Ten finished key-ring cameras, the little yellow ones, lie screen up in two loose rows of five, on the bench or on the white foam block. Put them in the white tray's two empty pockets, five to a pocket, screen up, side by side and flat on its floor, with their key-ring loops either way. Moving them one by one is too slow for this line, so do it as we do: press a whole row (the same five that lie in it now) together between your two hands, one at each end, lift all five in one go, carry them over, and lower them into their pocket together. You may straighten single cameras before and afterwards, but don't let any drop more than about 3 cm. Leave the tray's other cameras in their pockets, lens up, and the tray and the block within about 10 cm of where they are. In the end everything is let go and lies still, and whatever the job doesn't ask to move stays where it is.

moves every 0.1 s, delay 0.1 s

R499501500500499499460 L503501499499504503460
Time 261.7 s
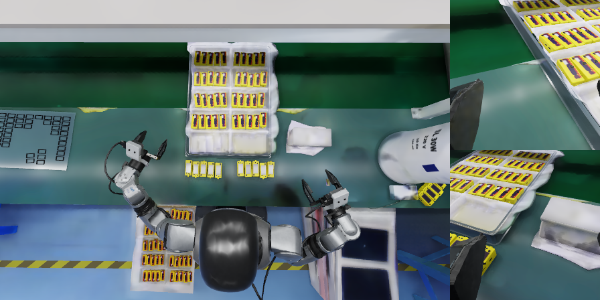C583 R574678252463527589593505537080e559685187 L438685288538530588592492463080e440688212

R498503501499497498460 L507502497498509507460
R494507502498493494460 L517505493497516512460
R492510502497490491460e509489489 L526508489496520516460
R489513503496486487465e513485488 L536510486496522517466
R486513504497483487483 L543509483496523518483
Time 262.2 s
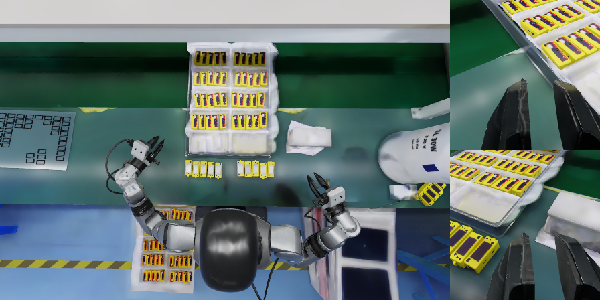C583 R571682252456535583588499547000e562683186 L445688285550542576582505443000e437685211

R482513506497481486500 L550509481496523518500
R483516504496480484500 L553509479496523518500
R482517504495479482500e522482501 L556511477496522518500
R482518505495478481500e524479502 L557513476496521517500
R481518505495478482500 L557513476496520516500
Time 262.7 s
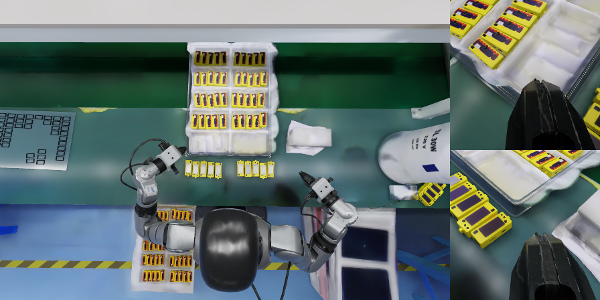C583 R564689255443553563567485573000e569678186 L469692276559560553554519418000e434681214

R481518505496478483500 L556515476496519516500
R484520505495479482500 L553518476495518516500
R485522504495478481500e521483520 L551521475494517516500
R486524504494478482500e521482522 L546526475493516515500
R486525504495478482500 L545530471492517515500
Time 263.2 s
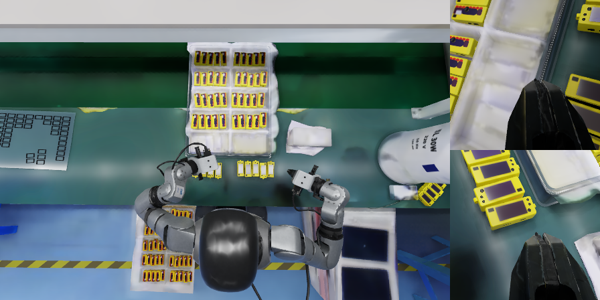C583 R555697256442573537533479592000e578671193 L494696268557574535523526406000e437677232

R488524504496481485500 L537530473493515514500
R491523502496483486500 L529526480495512514500
R495519502497488489500 L518523487495508511500e520486526
R497515502498490491500 L514517488495506508500
R499509501499495495500e504494508 L507511492496503504500
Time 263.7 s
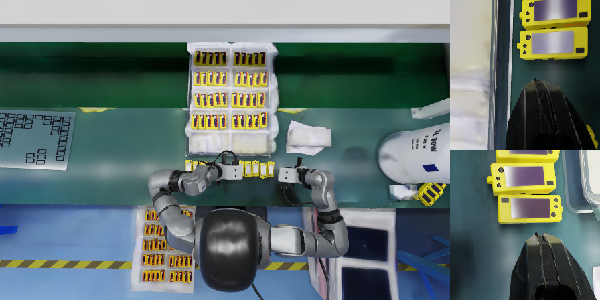C583 R551707257450584518506482598000e583668202 L507706260549585519500521402000e448674247

R501503502501497497500e504493504 L504504498
R501499503 L500500502
R500497503 L502498503
R501497503 L502498503
R501497503 L502498503
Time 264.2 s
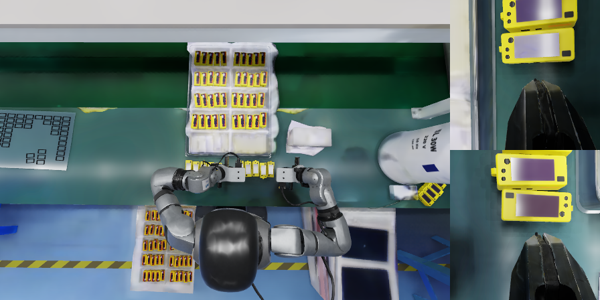C583 R551708257452586517503483598000e583667204 L508708259548586517498520402000e449673248

R501497503 L501498502
R501497503 L501498502
R501498502 L500498502
hold
hold
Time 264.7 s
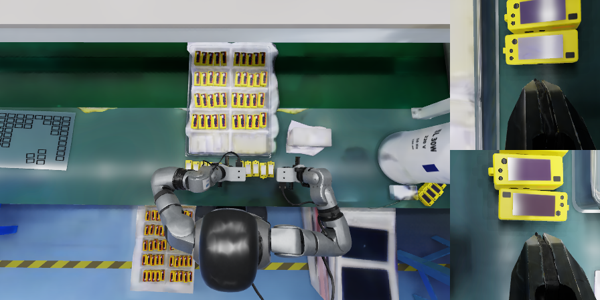C583 R551707258452586518503481598000e583666204 L508707259548586518499521402000e450673248

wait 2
R500504500 L502503499
R500508499 L503506498
R499513499 L503512498
R499517499 L502516499
R499517499 L501516501e495495500
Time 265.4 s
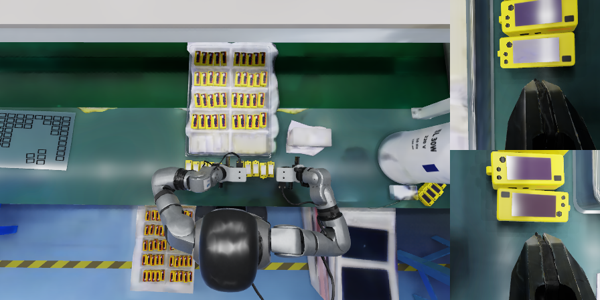C583 R551710258451585518503481598000e583667204 L509710259548586517499520402000e450674248

R498514499 L502513501e497493502
R496512499 L504511498
R493508499 L508508496
R492505499 L509504498
R491503498 L509502499
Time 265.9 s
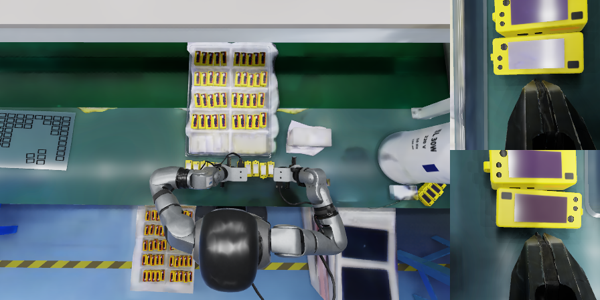C583 R549714258451585518503481598000e582670204 L512714259549586518499521402000e450673249

R490503499 L507502500e509496507
R490502498 L507500500e509494508
R490501498 L508500497
R490501497 L509500495
R489500498 L509498496
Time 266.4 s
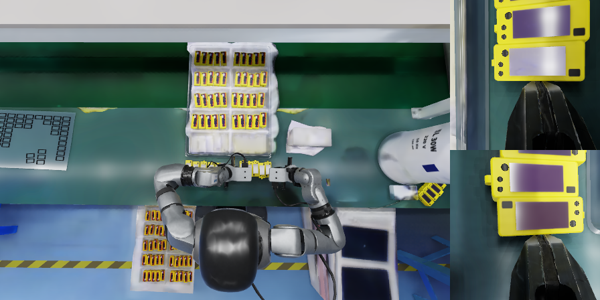C583 R546714258452586518503481598000e581671205 L514714259546587518499521402000e453672251

R490500497 L509496497e507494507
R490500497 L508496498e503492506
R491500497 L510496495499502496500
R493499498 L510496495499502496500
R493499498 L510494496499502496500
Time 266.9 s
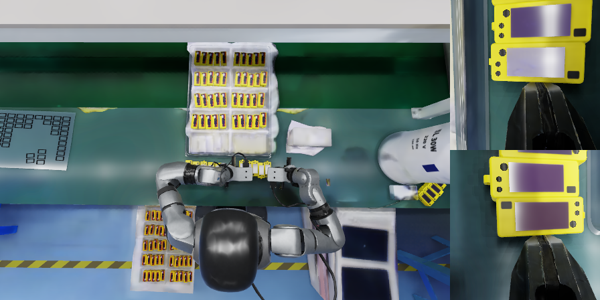C583 R545714258454587518504481598000e581671205 L513714260543588519499522402000e455671252

R492494498 L510490496499501496500
R493490498 L510486497499501496500
R494485498 L510481498500501496500e503484509
R494482499 L511478499501501495500e502478510
R494481499 L510478497500501495500
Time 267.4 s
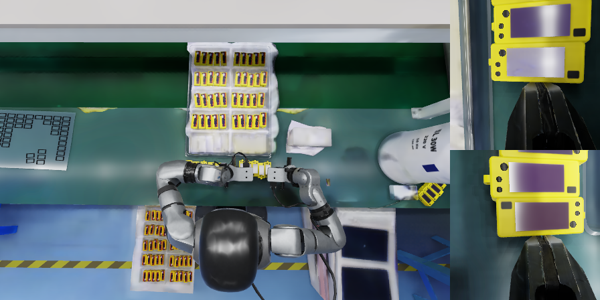C583 R545711258454587518504482598000e582670206 L513710260543588520499523403000e455668254

R494483499 L511483493497501495500
R494488500 L510487495498501495500
R494493499 L510491499500500495500e501494503
R494496499 L511492500500500495500e501495502
R494497499 L511493500501501495500
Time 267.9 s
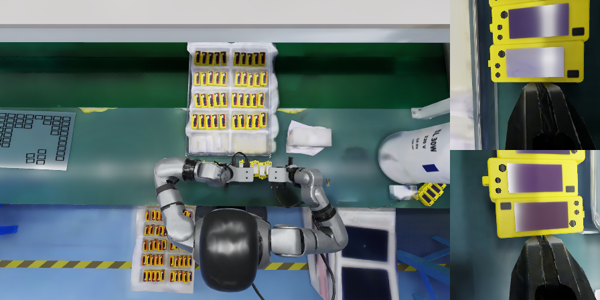C583 R545707258454587518504481598000e583669206 L513707259542589518498521402000e455663256

R495498499 L511494499500501495500
R495498499 L511494499500501495500
R495498499 L511494500501500495500
R495498499 L511493500501500495500
R495498499 L511493500501500495500
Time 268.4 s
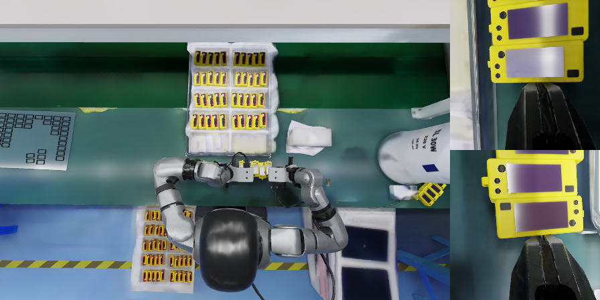C583 R545707258454587518504481598000e583669206 L513707259542589518498521402000e455663256

R495498499 L511494499500501495500
R495498499 L511494499500501495500
R495498499 L511494499500501495500
R495498499 L511493501501500495500
R495498499 L511493501501500495500
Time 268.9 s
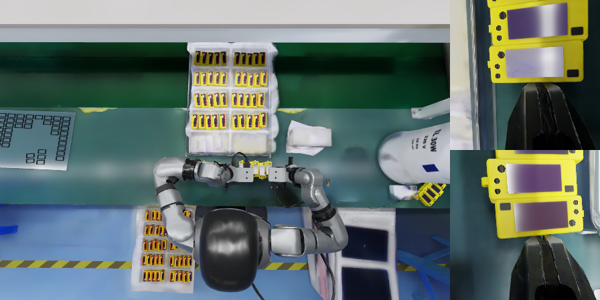C583 R545707258454587518504482598000e582669208 L513707259542589517498520402000e455662256

R494491503 L510487505501500495500
R493485507 L509480508501500495500
R488482521500499501500 L505477523501500495500
R485484532 L501478534500501495500e488473500
R483494539 L500486546502501495500e487476499
R485506538495501501500 L501492550503502495500
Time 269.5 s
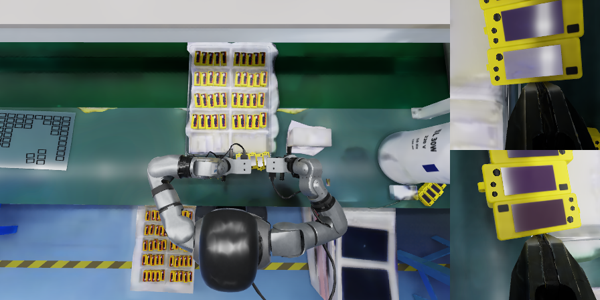C583 R542700269454586522503477597000e582668217 L510702267541590517500518402000e452657256

R488512534495501500500e487499537 L504499544502503495500
R489512532e487498531 L505498540503504494500
R490511522 L507497531504504495500
R490507518 L505496525504503496500
R492502510 L509493514504504496500
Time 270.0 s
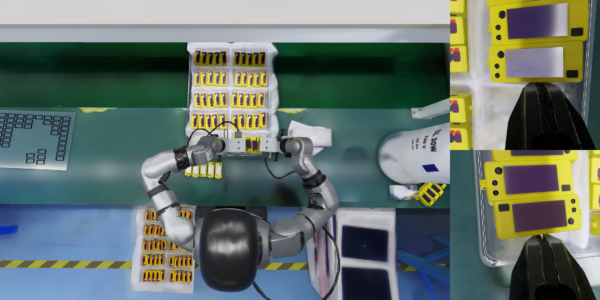C583 R538704283455588518506483598000e577668232 L506705284542589516501517402000e450652256

R494499506 L510492507503503496500
R495496503502498501500 L511491503503503497500
R494495503502498501500 L511491502503503497500
R494495503502498501500 L511491502503503497500
R494495503502498501500 L511491502503503497500
R494494503502498502500 L511491502503503497500
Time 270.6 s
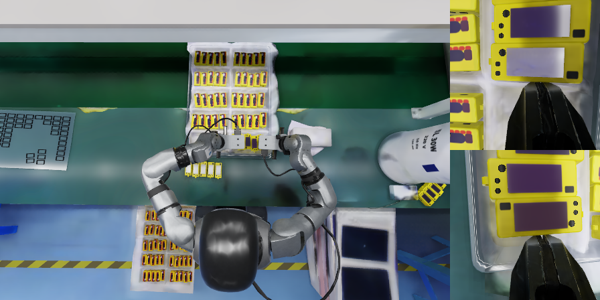C583 R538705284456588517505483598000e576668234 L506705285542589517501518402000e450652256

R494494503502498502500 L511492502503503497500
R494494503502498502500 L511492502502503496500
R494494503503498502500 L511492502503503496500
R494494503503498502500 L511491501503503496500
R494494503502498502500 L511491501503503497500
R494494503502498502500 L511492500502503497500
R494494503502498502500 L511492501502503497500
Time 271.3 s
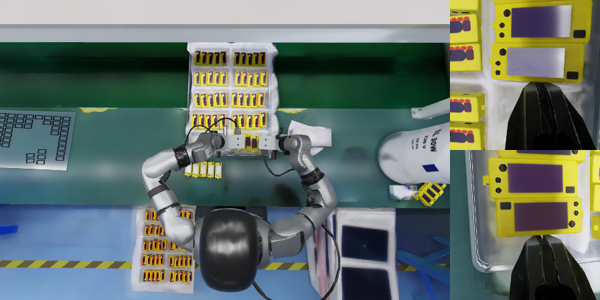C583 R538705284456588517505483598000e576668234 L506705285542589517501518402000e450652256

R494494503502498502500 L511492501502503496500
R494494503502498502500 L510491501503503496500
R495497506502498502500 L512495503503503497500
R497501508502498502500 L513499505502503497500
R497506507502498501500 L512504506502503497500
R496509505502498501500 L510508504501503497500
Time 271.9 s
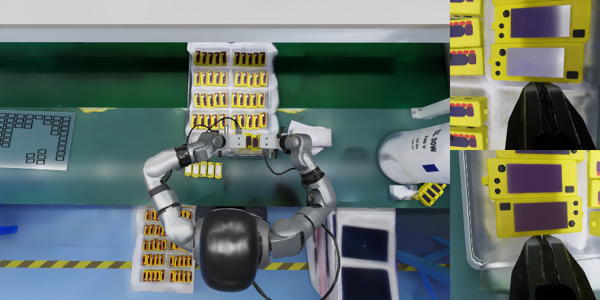C583 R539707285456588518506483598000e575669234 L507706287542589518501519402000e451653256

R495510503502497501500 L509510501501503497500
R495511501502498501500 L509510500501503497500
R494509501502498501500 L509507500502503497500
R494507501 L509504500502503497500
R494503501501498502500 L509500500502502497500
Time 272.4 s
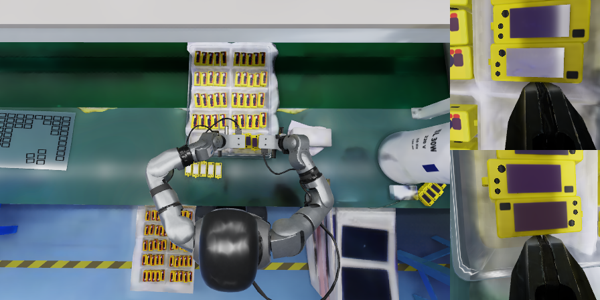C583 R539712286456588519506482598000e574670233 L507712287543589517500519402000e452656256

R495502500501498502500 L509499500502502497500
R494500500501497502500 L510498500502503497500
R494499500501497501500 L510498500502503497500
R494498500 L509497499502502498500
R493498500 L509498499502502498500
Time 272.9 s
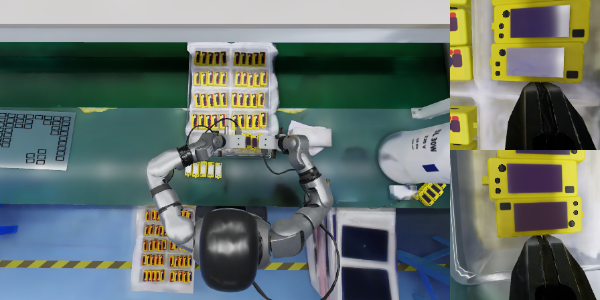C583 R539713286456588518505482598000e574671233 L507712287543589517500519402000e452657256

R493497501 L509498499501502498500
R493497501 L509497499501502497500
R493497501 L509497499501502497500
R493497501 L509497499501503497500
R493497501 L509497499502502497500
R493497501 L509497499502502497500
R493497501 L509498499501502498500
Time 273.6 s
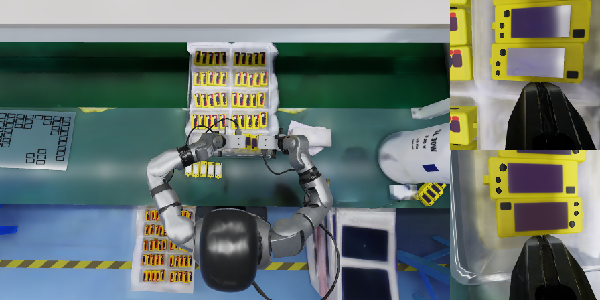C583 R539713285456588518505482598000e574671233 L507712287543589517500519402000e452657256

R493497501 L509497499501502498500
R493497501 L509497499501502498500
R497498501 L505499499502502497500
R501499501 L502500499502502497500
R503500501 L500500499501503497500
R505500501 L498502499
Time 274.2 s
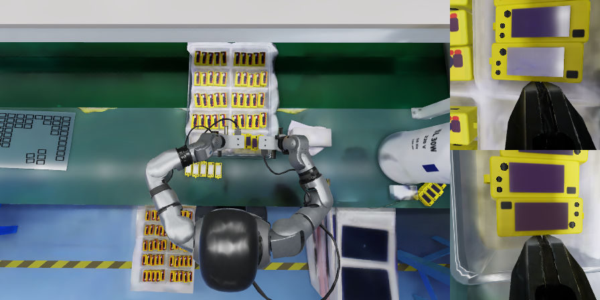C583 R539713285455588518503482598000e574671233 L507712287545587518500520402000e451657256

R506499501 L497501499
R507499501 L495501500
R508496502 L494499499
R509494502 L493496501
R512489502 L489490501
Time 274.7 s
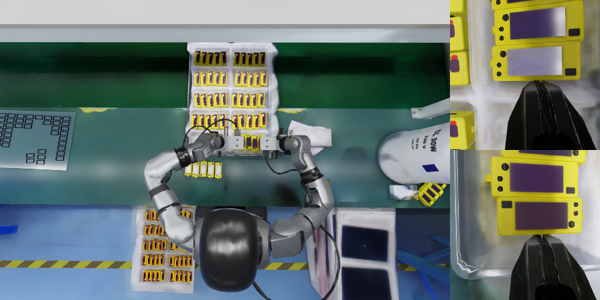C583 R540713285453587517501481598000e575670232 L507712286548586515496520402000e449656255

R514484502 L486485503501498502500
R515474502 L485476503501497502500
R514467503 L486470502500497502500
R511475504500504500500 L489479502499497502500
R508488503500504500500 L491492501499497502500
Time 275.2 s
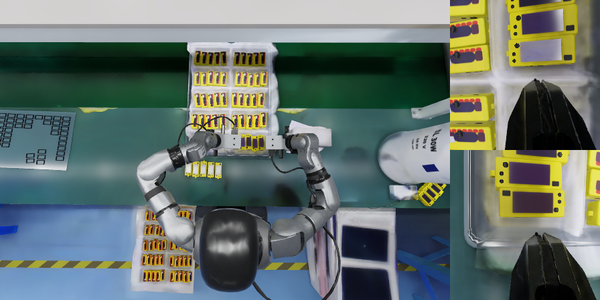C583 R543704285453587517500481598000e577667232 L504702287548586517496522402000e447652254

R506496503500504500500 L493500501499497502500
R507498503500503499500 L494500502
R508498503500504499500 L493501504500497502500
R508499503500504499500 L493500504500497501500
R506499502500503499500 L495500503
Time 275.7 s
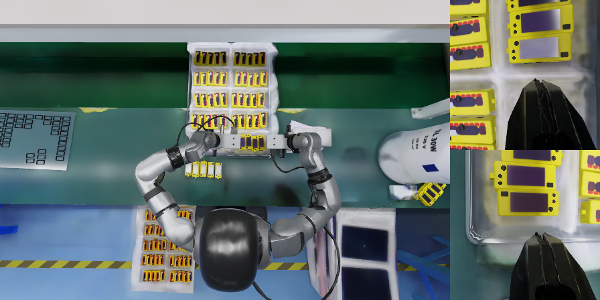C583 R544702285453586518502481598000e578666232 L503701286547587516496520402000e446650254

R504500501 L497500502
R503500501 L498501501
L498501501
hold
hold
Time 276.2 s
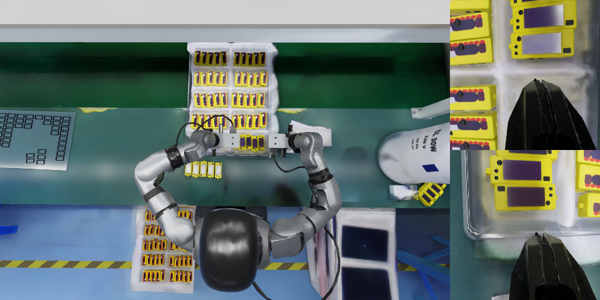C583 R545702285454587518503481598000e578666232 L503701287546587517497521402000e445650253

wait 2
R489500493500500501500 L489501494499500500500
R477501486500500503500 L478501487
R460501475500499505500 L463502475497502500500
R449501469500499506500 L457502466496504499500
R443500464500499507500 L451502462496505499500
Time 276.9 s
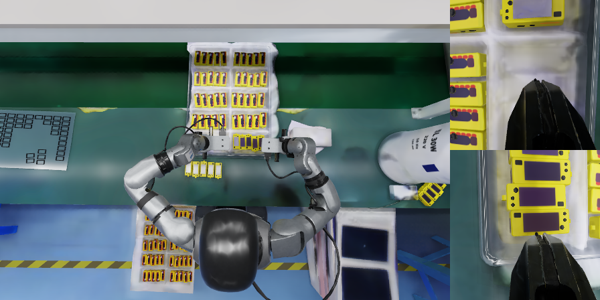C583 R533702279450584519504480598000e576669231 L489702282546587517501518402000e437648244

R442502462499499506500 L453501460496506499500
R444504462499500506500 L453503460496507499500
R445506462500500505500 L453505461496506499500
R452508466500500505500 L459508465496506499500
R459510470500499504500 L464509470496505499500
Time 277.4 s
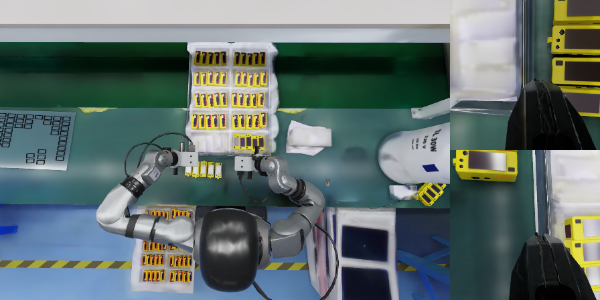C583 R508702264440578518505481598000e569678233 L465702267547588512498514401000e426642225

R470511477500500503500 L472511477496504499500
R476511481500499503500 L476511482496502499500
R487508488 L488509488497502499500
R493505491 L493506492
R497502495 L497504494
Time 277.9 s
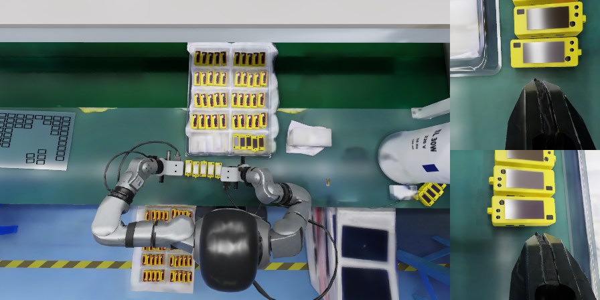C583 R500705258438576519506481598000e562683233 L457705262548587508494512401000e425640218

R497502495 L498504494497499500500
R496502494 L498504494497499501500
R496501495 L498504494497499501500
R497501496 L498503496
R499501497 L500502497
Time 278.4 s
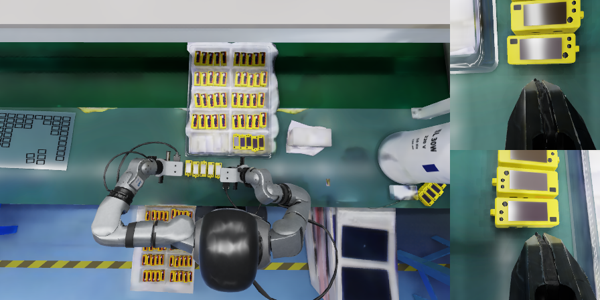C583 R499706258438576518506481598000e561683233 L456705261547588507495511401000e425640218

L500501498
hold
hold
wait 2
R499505501 L501505499
R499511501 L503511499
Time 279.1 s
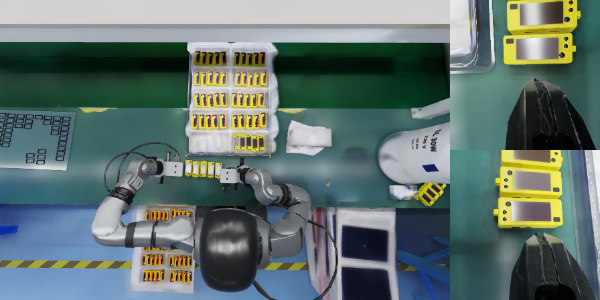C583 R499706257437576518506482598000e561684232 L456706260547588506495510401000e425641219

R499512501 L503511499
R499513502 L503512501
R499514502 L501514501
R499514501 L501515501
R497511500 L500511502
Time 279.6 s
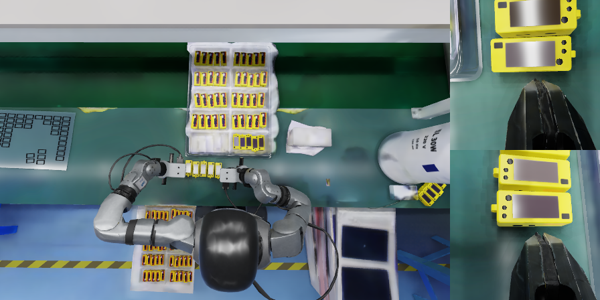C583 R499712257437576518506482598000e562685229 L457712259548588505495509401000e425642221

R496509500 L503509502
R494506500 L506505502
R491503500 L507503501
R490501500 L509501500
R491501501 L511500501
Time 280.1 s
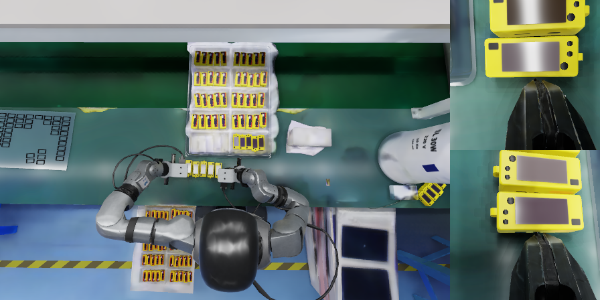C583 R496715257437576518505481598000e560686228 L459714259547588506495509401000e425644222

R493501500 L511499502
R493500500 L511498502
R492498499 L512497502
R492497498 L512497502
R492496497 L513496502502501497500
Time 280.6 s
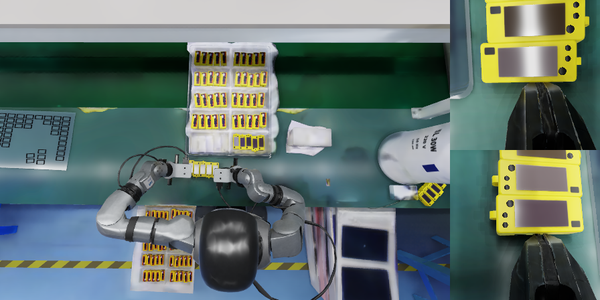C583 R493715258439577518506482598000e557687230 L461715259545589506496509400000e425644223

R493496497 L513496501502502496500
R493496497501497502500 L513495501501502496500
R493495497501497502500 L512495501501503496500
R493494497500497502500 L512494500501503495500
R493490497500497502500 L512490501501503495500
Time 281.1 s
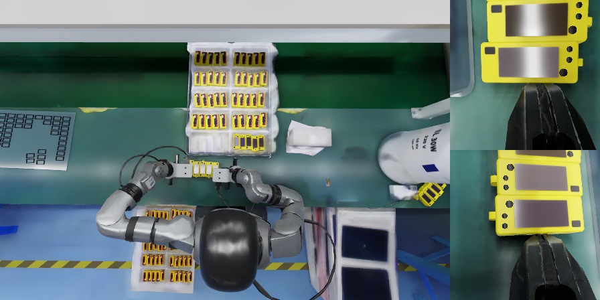C583 R493715258440578519507482598000e556687231 L461715259543590507497509400000e425644223

R493486497500497503500 L512486501501503495500
R493481497501497503500 L511482501501503496500
R493478497501498503500 L511480500501503496500
R493477498501498503500 L511479500501502496500
R494481497500498503500 L512482499500503496500
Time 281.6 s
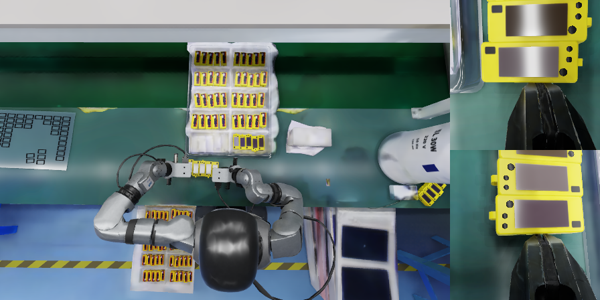C583 R493709258440578520507481598000e555685234 L461709260544589508498510401000e425642221

R494487497500498503500 L513488499500503496500
R494492498500498503500 L512492500501503496500
R493494498500497503500 L511495500501503496500
R493494498501497503500 L511495500501503496500
R493494499501497502500 L511495500501503496500
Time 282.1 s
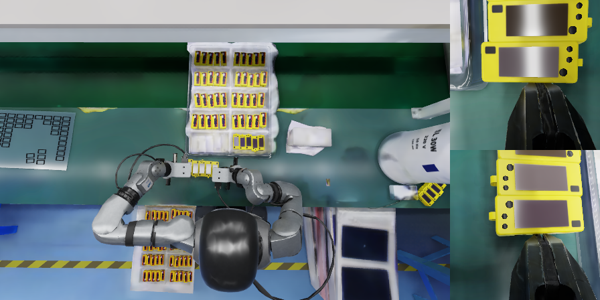C583 R493708258440578520508481598000e554684236 L461707259544589507498509400000e425641219

R493494499501497502500 L511495500501503496500
R493495498501497502500e496502499 L511495500501503496500
R494496497500497503500e496503497 L511496500501504496500
R494496499501498503500 L511496500501504496500
R494496498501498502500 L511496500501504496500
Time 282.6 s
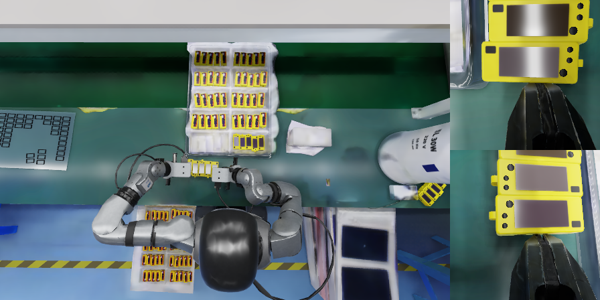C583 R493707257440578518507482598000e554685236 L461707259544589508498509400000e425641219

R494495499502498502500 L510496500501503497500
R494495499502498502500 L509496500501503497500
R494495498501497502500 L510496500501503497500
R494495498501497502500 L510496500501503496500
R494495498501497502500 L510496500501503496500
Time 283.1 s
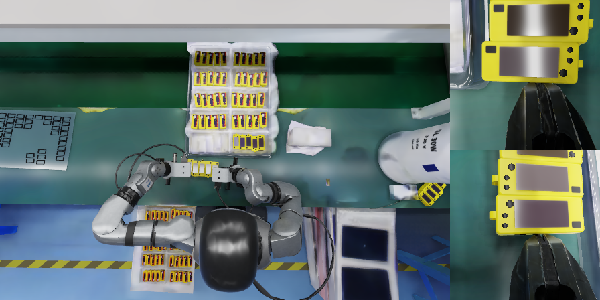C583 R493707258440578519507482598000e553684236 L461707260544590508498509400000e425641220

R494495499502498502500 L510496500501503496500
R495489503501498502500 L512490504501503496500
R496482507 L513483508501503496500
R499479522501498498500 L515480523501502497500
R502481534500498494500 L517481534500502497500
R505490542499499491500 L519489543
R505498545499499491500 L518494547501500498500
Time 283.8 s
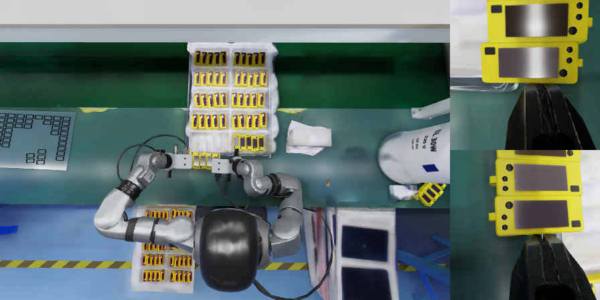C583 R496702269448583521508480598000e552678245 L464702270544590508499509400000e426643226

R503502540499498493500 L517498544
R501502536500497495500 L514498540
R498500526500496498500 L511498533503501498500
R496499521500496500500 L511496527503502498500
R494496511500497501500 L509493518504501498500
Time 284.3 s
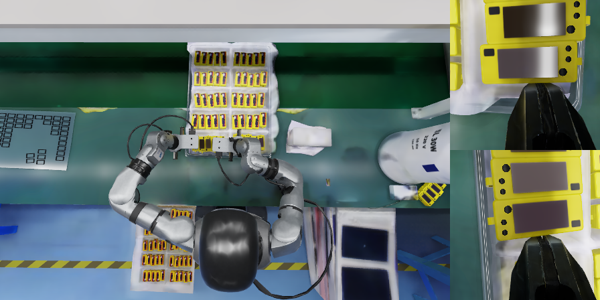C583 R500705284457588519506481598000e551671250 L468705284544590506500507400000e431648238

R493494505501498502500 L508492512504502498500
R492493501501498503500 L508491507504502498500
R492493500501497503500 L507491506503502498500
R493493500501497503500 L508492506503502498500
R493493500501497503500 L508492506503503498500
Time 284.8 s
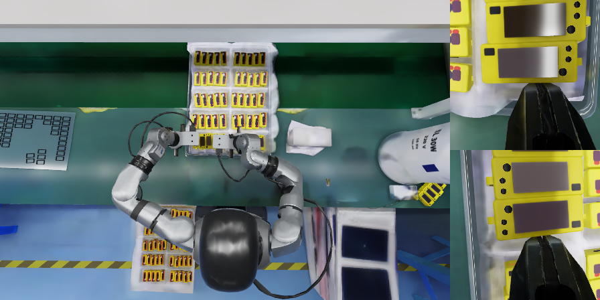C583 R500705285458589519505481598000e551671250 L468705285543590507501507400000e432649240

R493493500501498503500 L508492506503503498500
R493493500500498503500 L508492506504503498500
R493493500500498503500 L508492506504502498500
R493494500500498503500 L509492506503502498500
R493493500501498503500 L509492505503503498500
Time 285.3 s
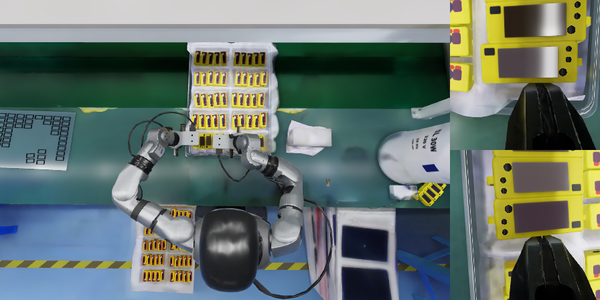C583 R500705285457588519505481598000e551671250 L468705285543590507501507400000e432649240

R493493500501498503500 L508492505503502498500
R493493500501498503500 L508492505503502498500
R494497499500498502500 L509495507503502498500
R494501499500498502500 L509499508503503498500
R494506499500498503500 L509505508503503498500
R493510499501498503500 L508508507503502498500
R492509500501497503500 L508509506503502498500
R492508501502497502500 L507509505503502498500
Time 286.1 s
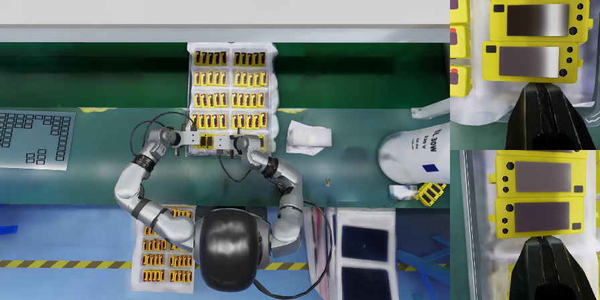C583 R500710285457589518506483598000e551673249 L468710286543590507501507400000e433651241

R492506501502497502500 L507507505503503498500
R493504500502497502500 L508505505503503498500
R493500501502498502500 L508501505503502498500
R492498501501498502500 L507499504503502498500
R492496501501498503500 L507497504503502498500
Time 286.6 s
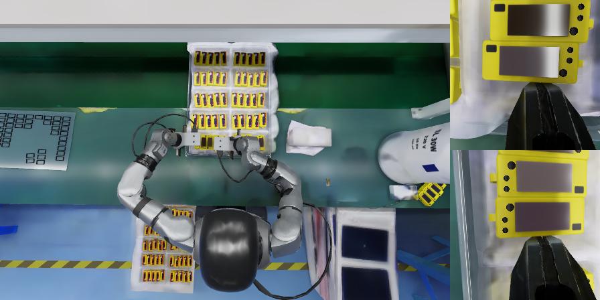C583 R500714285458589518505482598000e551675247 L468713286544590508501508400000e433653242

R492495500501497503500 L508496504502503498500
R493495500502497503500 L507496504502502498500
R493494501502498502500 L507496503502502498500
R493494501501498502500 L508495503502503498500
R493494500501498502500 L508495503502503498500
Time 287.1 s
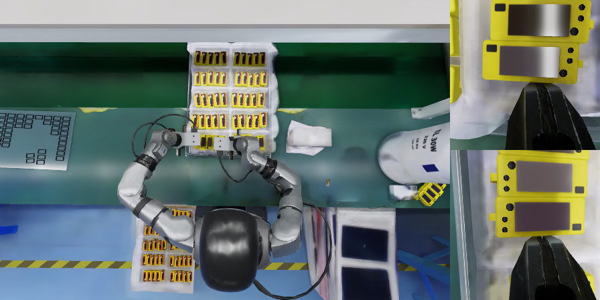C583 R500714285457589518505482598000e551675247 L468714286544590508501509400000e433653242

R493494500501498502500 L508495503502503498500
R493494501501498502500 L508495503502502498500
R493494500501498502500 L508495503502502499500
R493494500501498502500 L508495503502502498500
R493494501501498502500 L508495503502503498500
R493494500501498503500 L508495503502503498500
R493494500501498503500 L508495503502503498500
R496496500501498502500 L504497503502502498500
R500499500501498502500 L501499502502502498500
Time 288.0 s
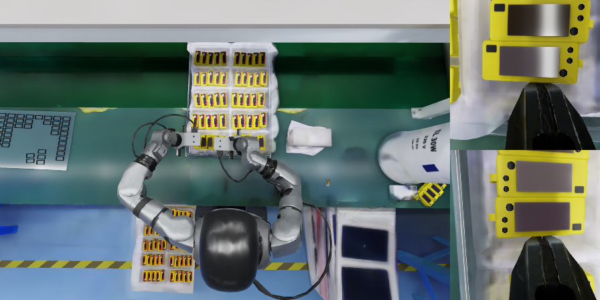C583 R500714285457589518505482598000e551675247 L468714286544589508500509400000e433653242

R502500500501498502500 L500500502502502498500
R504501500 L498501502
R505499501 L497500502
R505498502 L496499502
R505494502 L494497502
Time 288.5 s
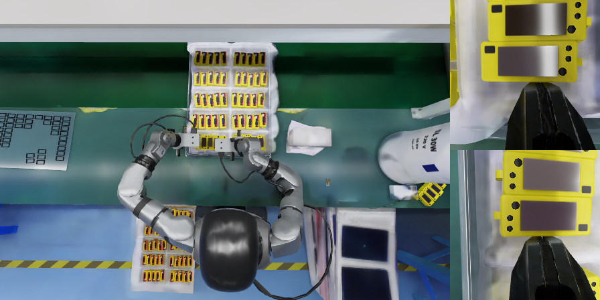C583 R501715284455588518502481598000e553676246 L468714286547588508498510401000e433654241

R507493503 L492495503
R510487503 L489489503
R513483504 L485483505
R513473504 L485473506501498502500
R512467504500503500500 L488466505
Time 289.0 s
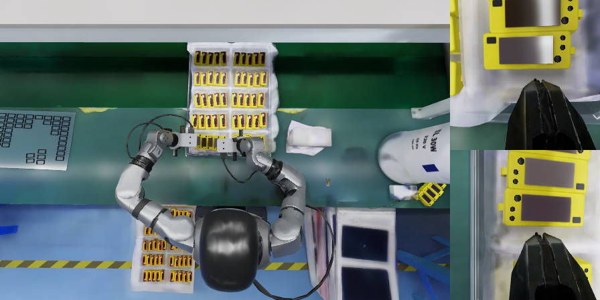C583 R503709283454587517500481598000e556673247 L466710286547588507496510401000e431651239

R519461500500504500540 L481461496501498501540
R527458495499504501540 L474459488500497501540
R533460491499504501540 L469461481500498501540
R533461489499503501540 L469464479501499500540
R531467489500503501536 L469470480501499500536
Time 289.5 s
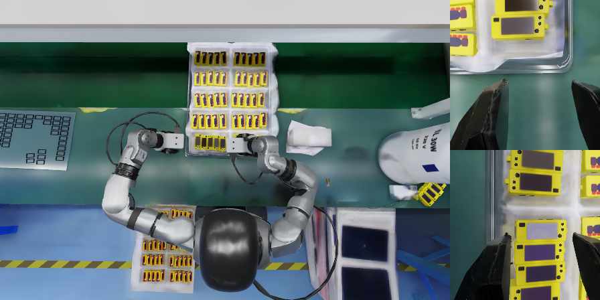C583 R513694280455588516500482598058e564666247 L455693280546589507497510401058e427644231

R529472491500503501521 L473474482501499500522
R523480494500503502507 L479481487501499500507
R519485496499504501500e518484490 L481485491
R511490499500503501500e511487494 L489491497
R507493502 L491495501501497500500
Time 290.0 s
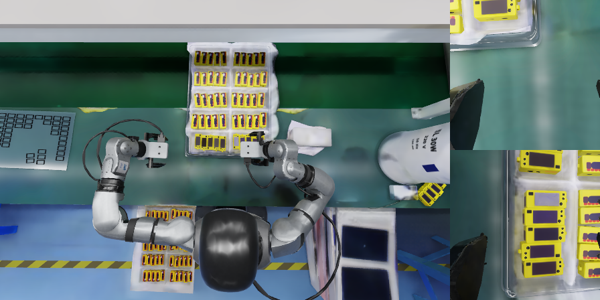C583 R521686275454587516500482598079e572661243 L447686273546588506495510401079e425640223

R503497503 L494497503500497500500
R505497505501503501500 L494497503500496500500
R505496505501503501500 L494498503500496501500
R505497505500504500500 L494498503501496501500
R505498504500503500500 L495498502501497501500
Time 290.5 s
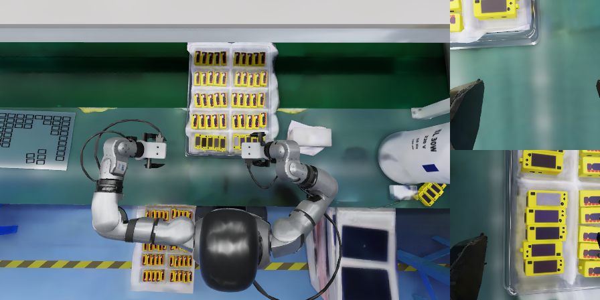C583 R521685275453587516500481598079e573659243 L447686273547588506495510401079e425640223

R503499503 L496499501
R502500501 L498499501
hold
hold
hold
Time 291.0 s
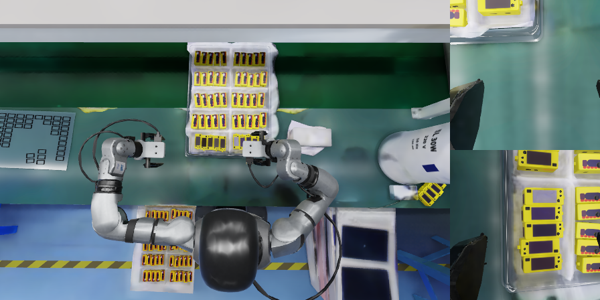C583 R522685276454587518502481598079e573659243 L446685274546588508497510401079e425640223

hold
hold
hold
hold
hold
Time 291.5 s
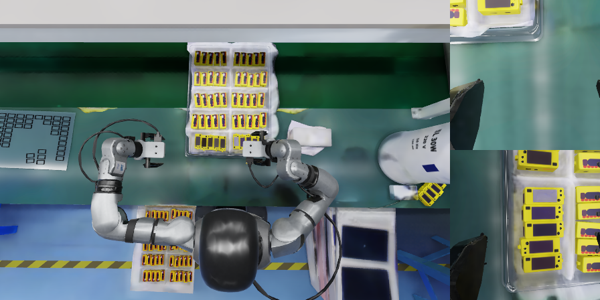C583 R522685276454587517502481598079e573659243 L446685274546588508497510401079e425640223

hold
hold
hold
hold
hold
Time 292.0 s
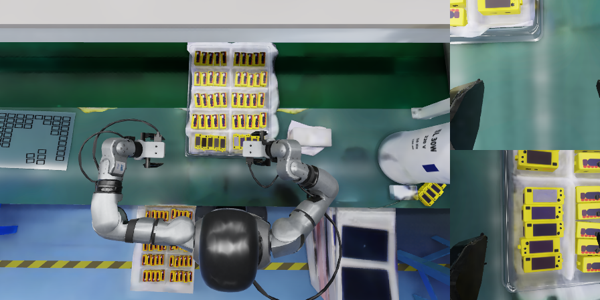C583 R522685276454587517502481598079e573659243 L446685274546588508497510401079e425640223

hold
hold
hold
hold
hold
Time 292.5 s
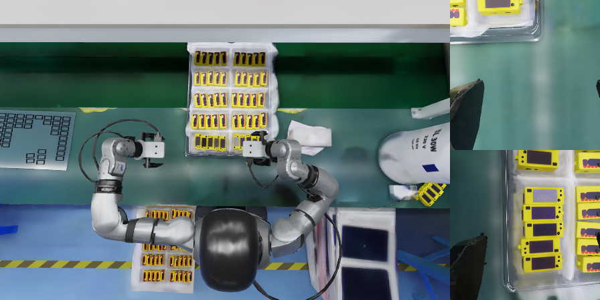C583 R522685276454587517502481598079e573659243 L446685274546588508497510401079e425640223

done
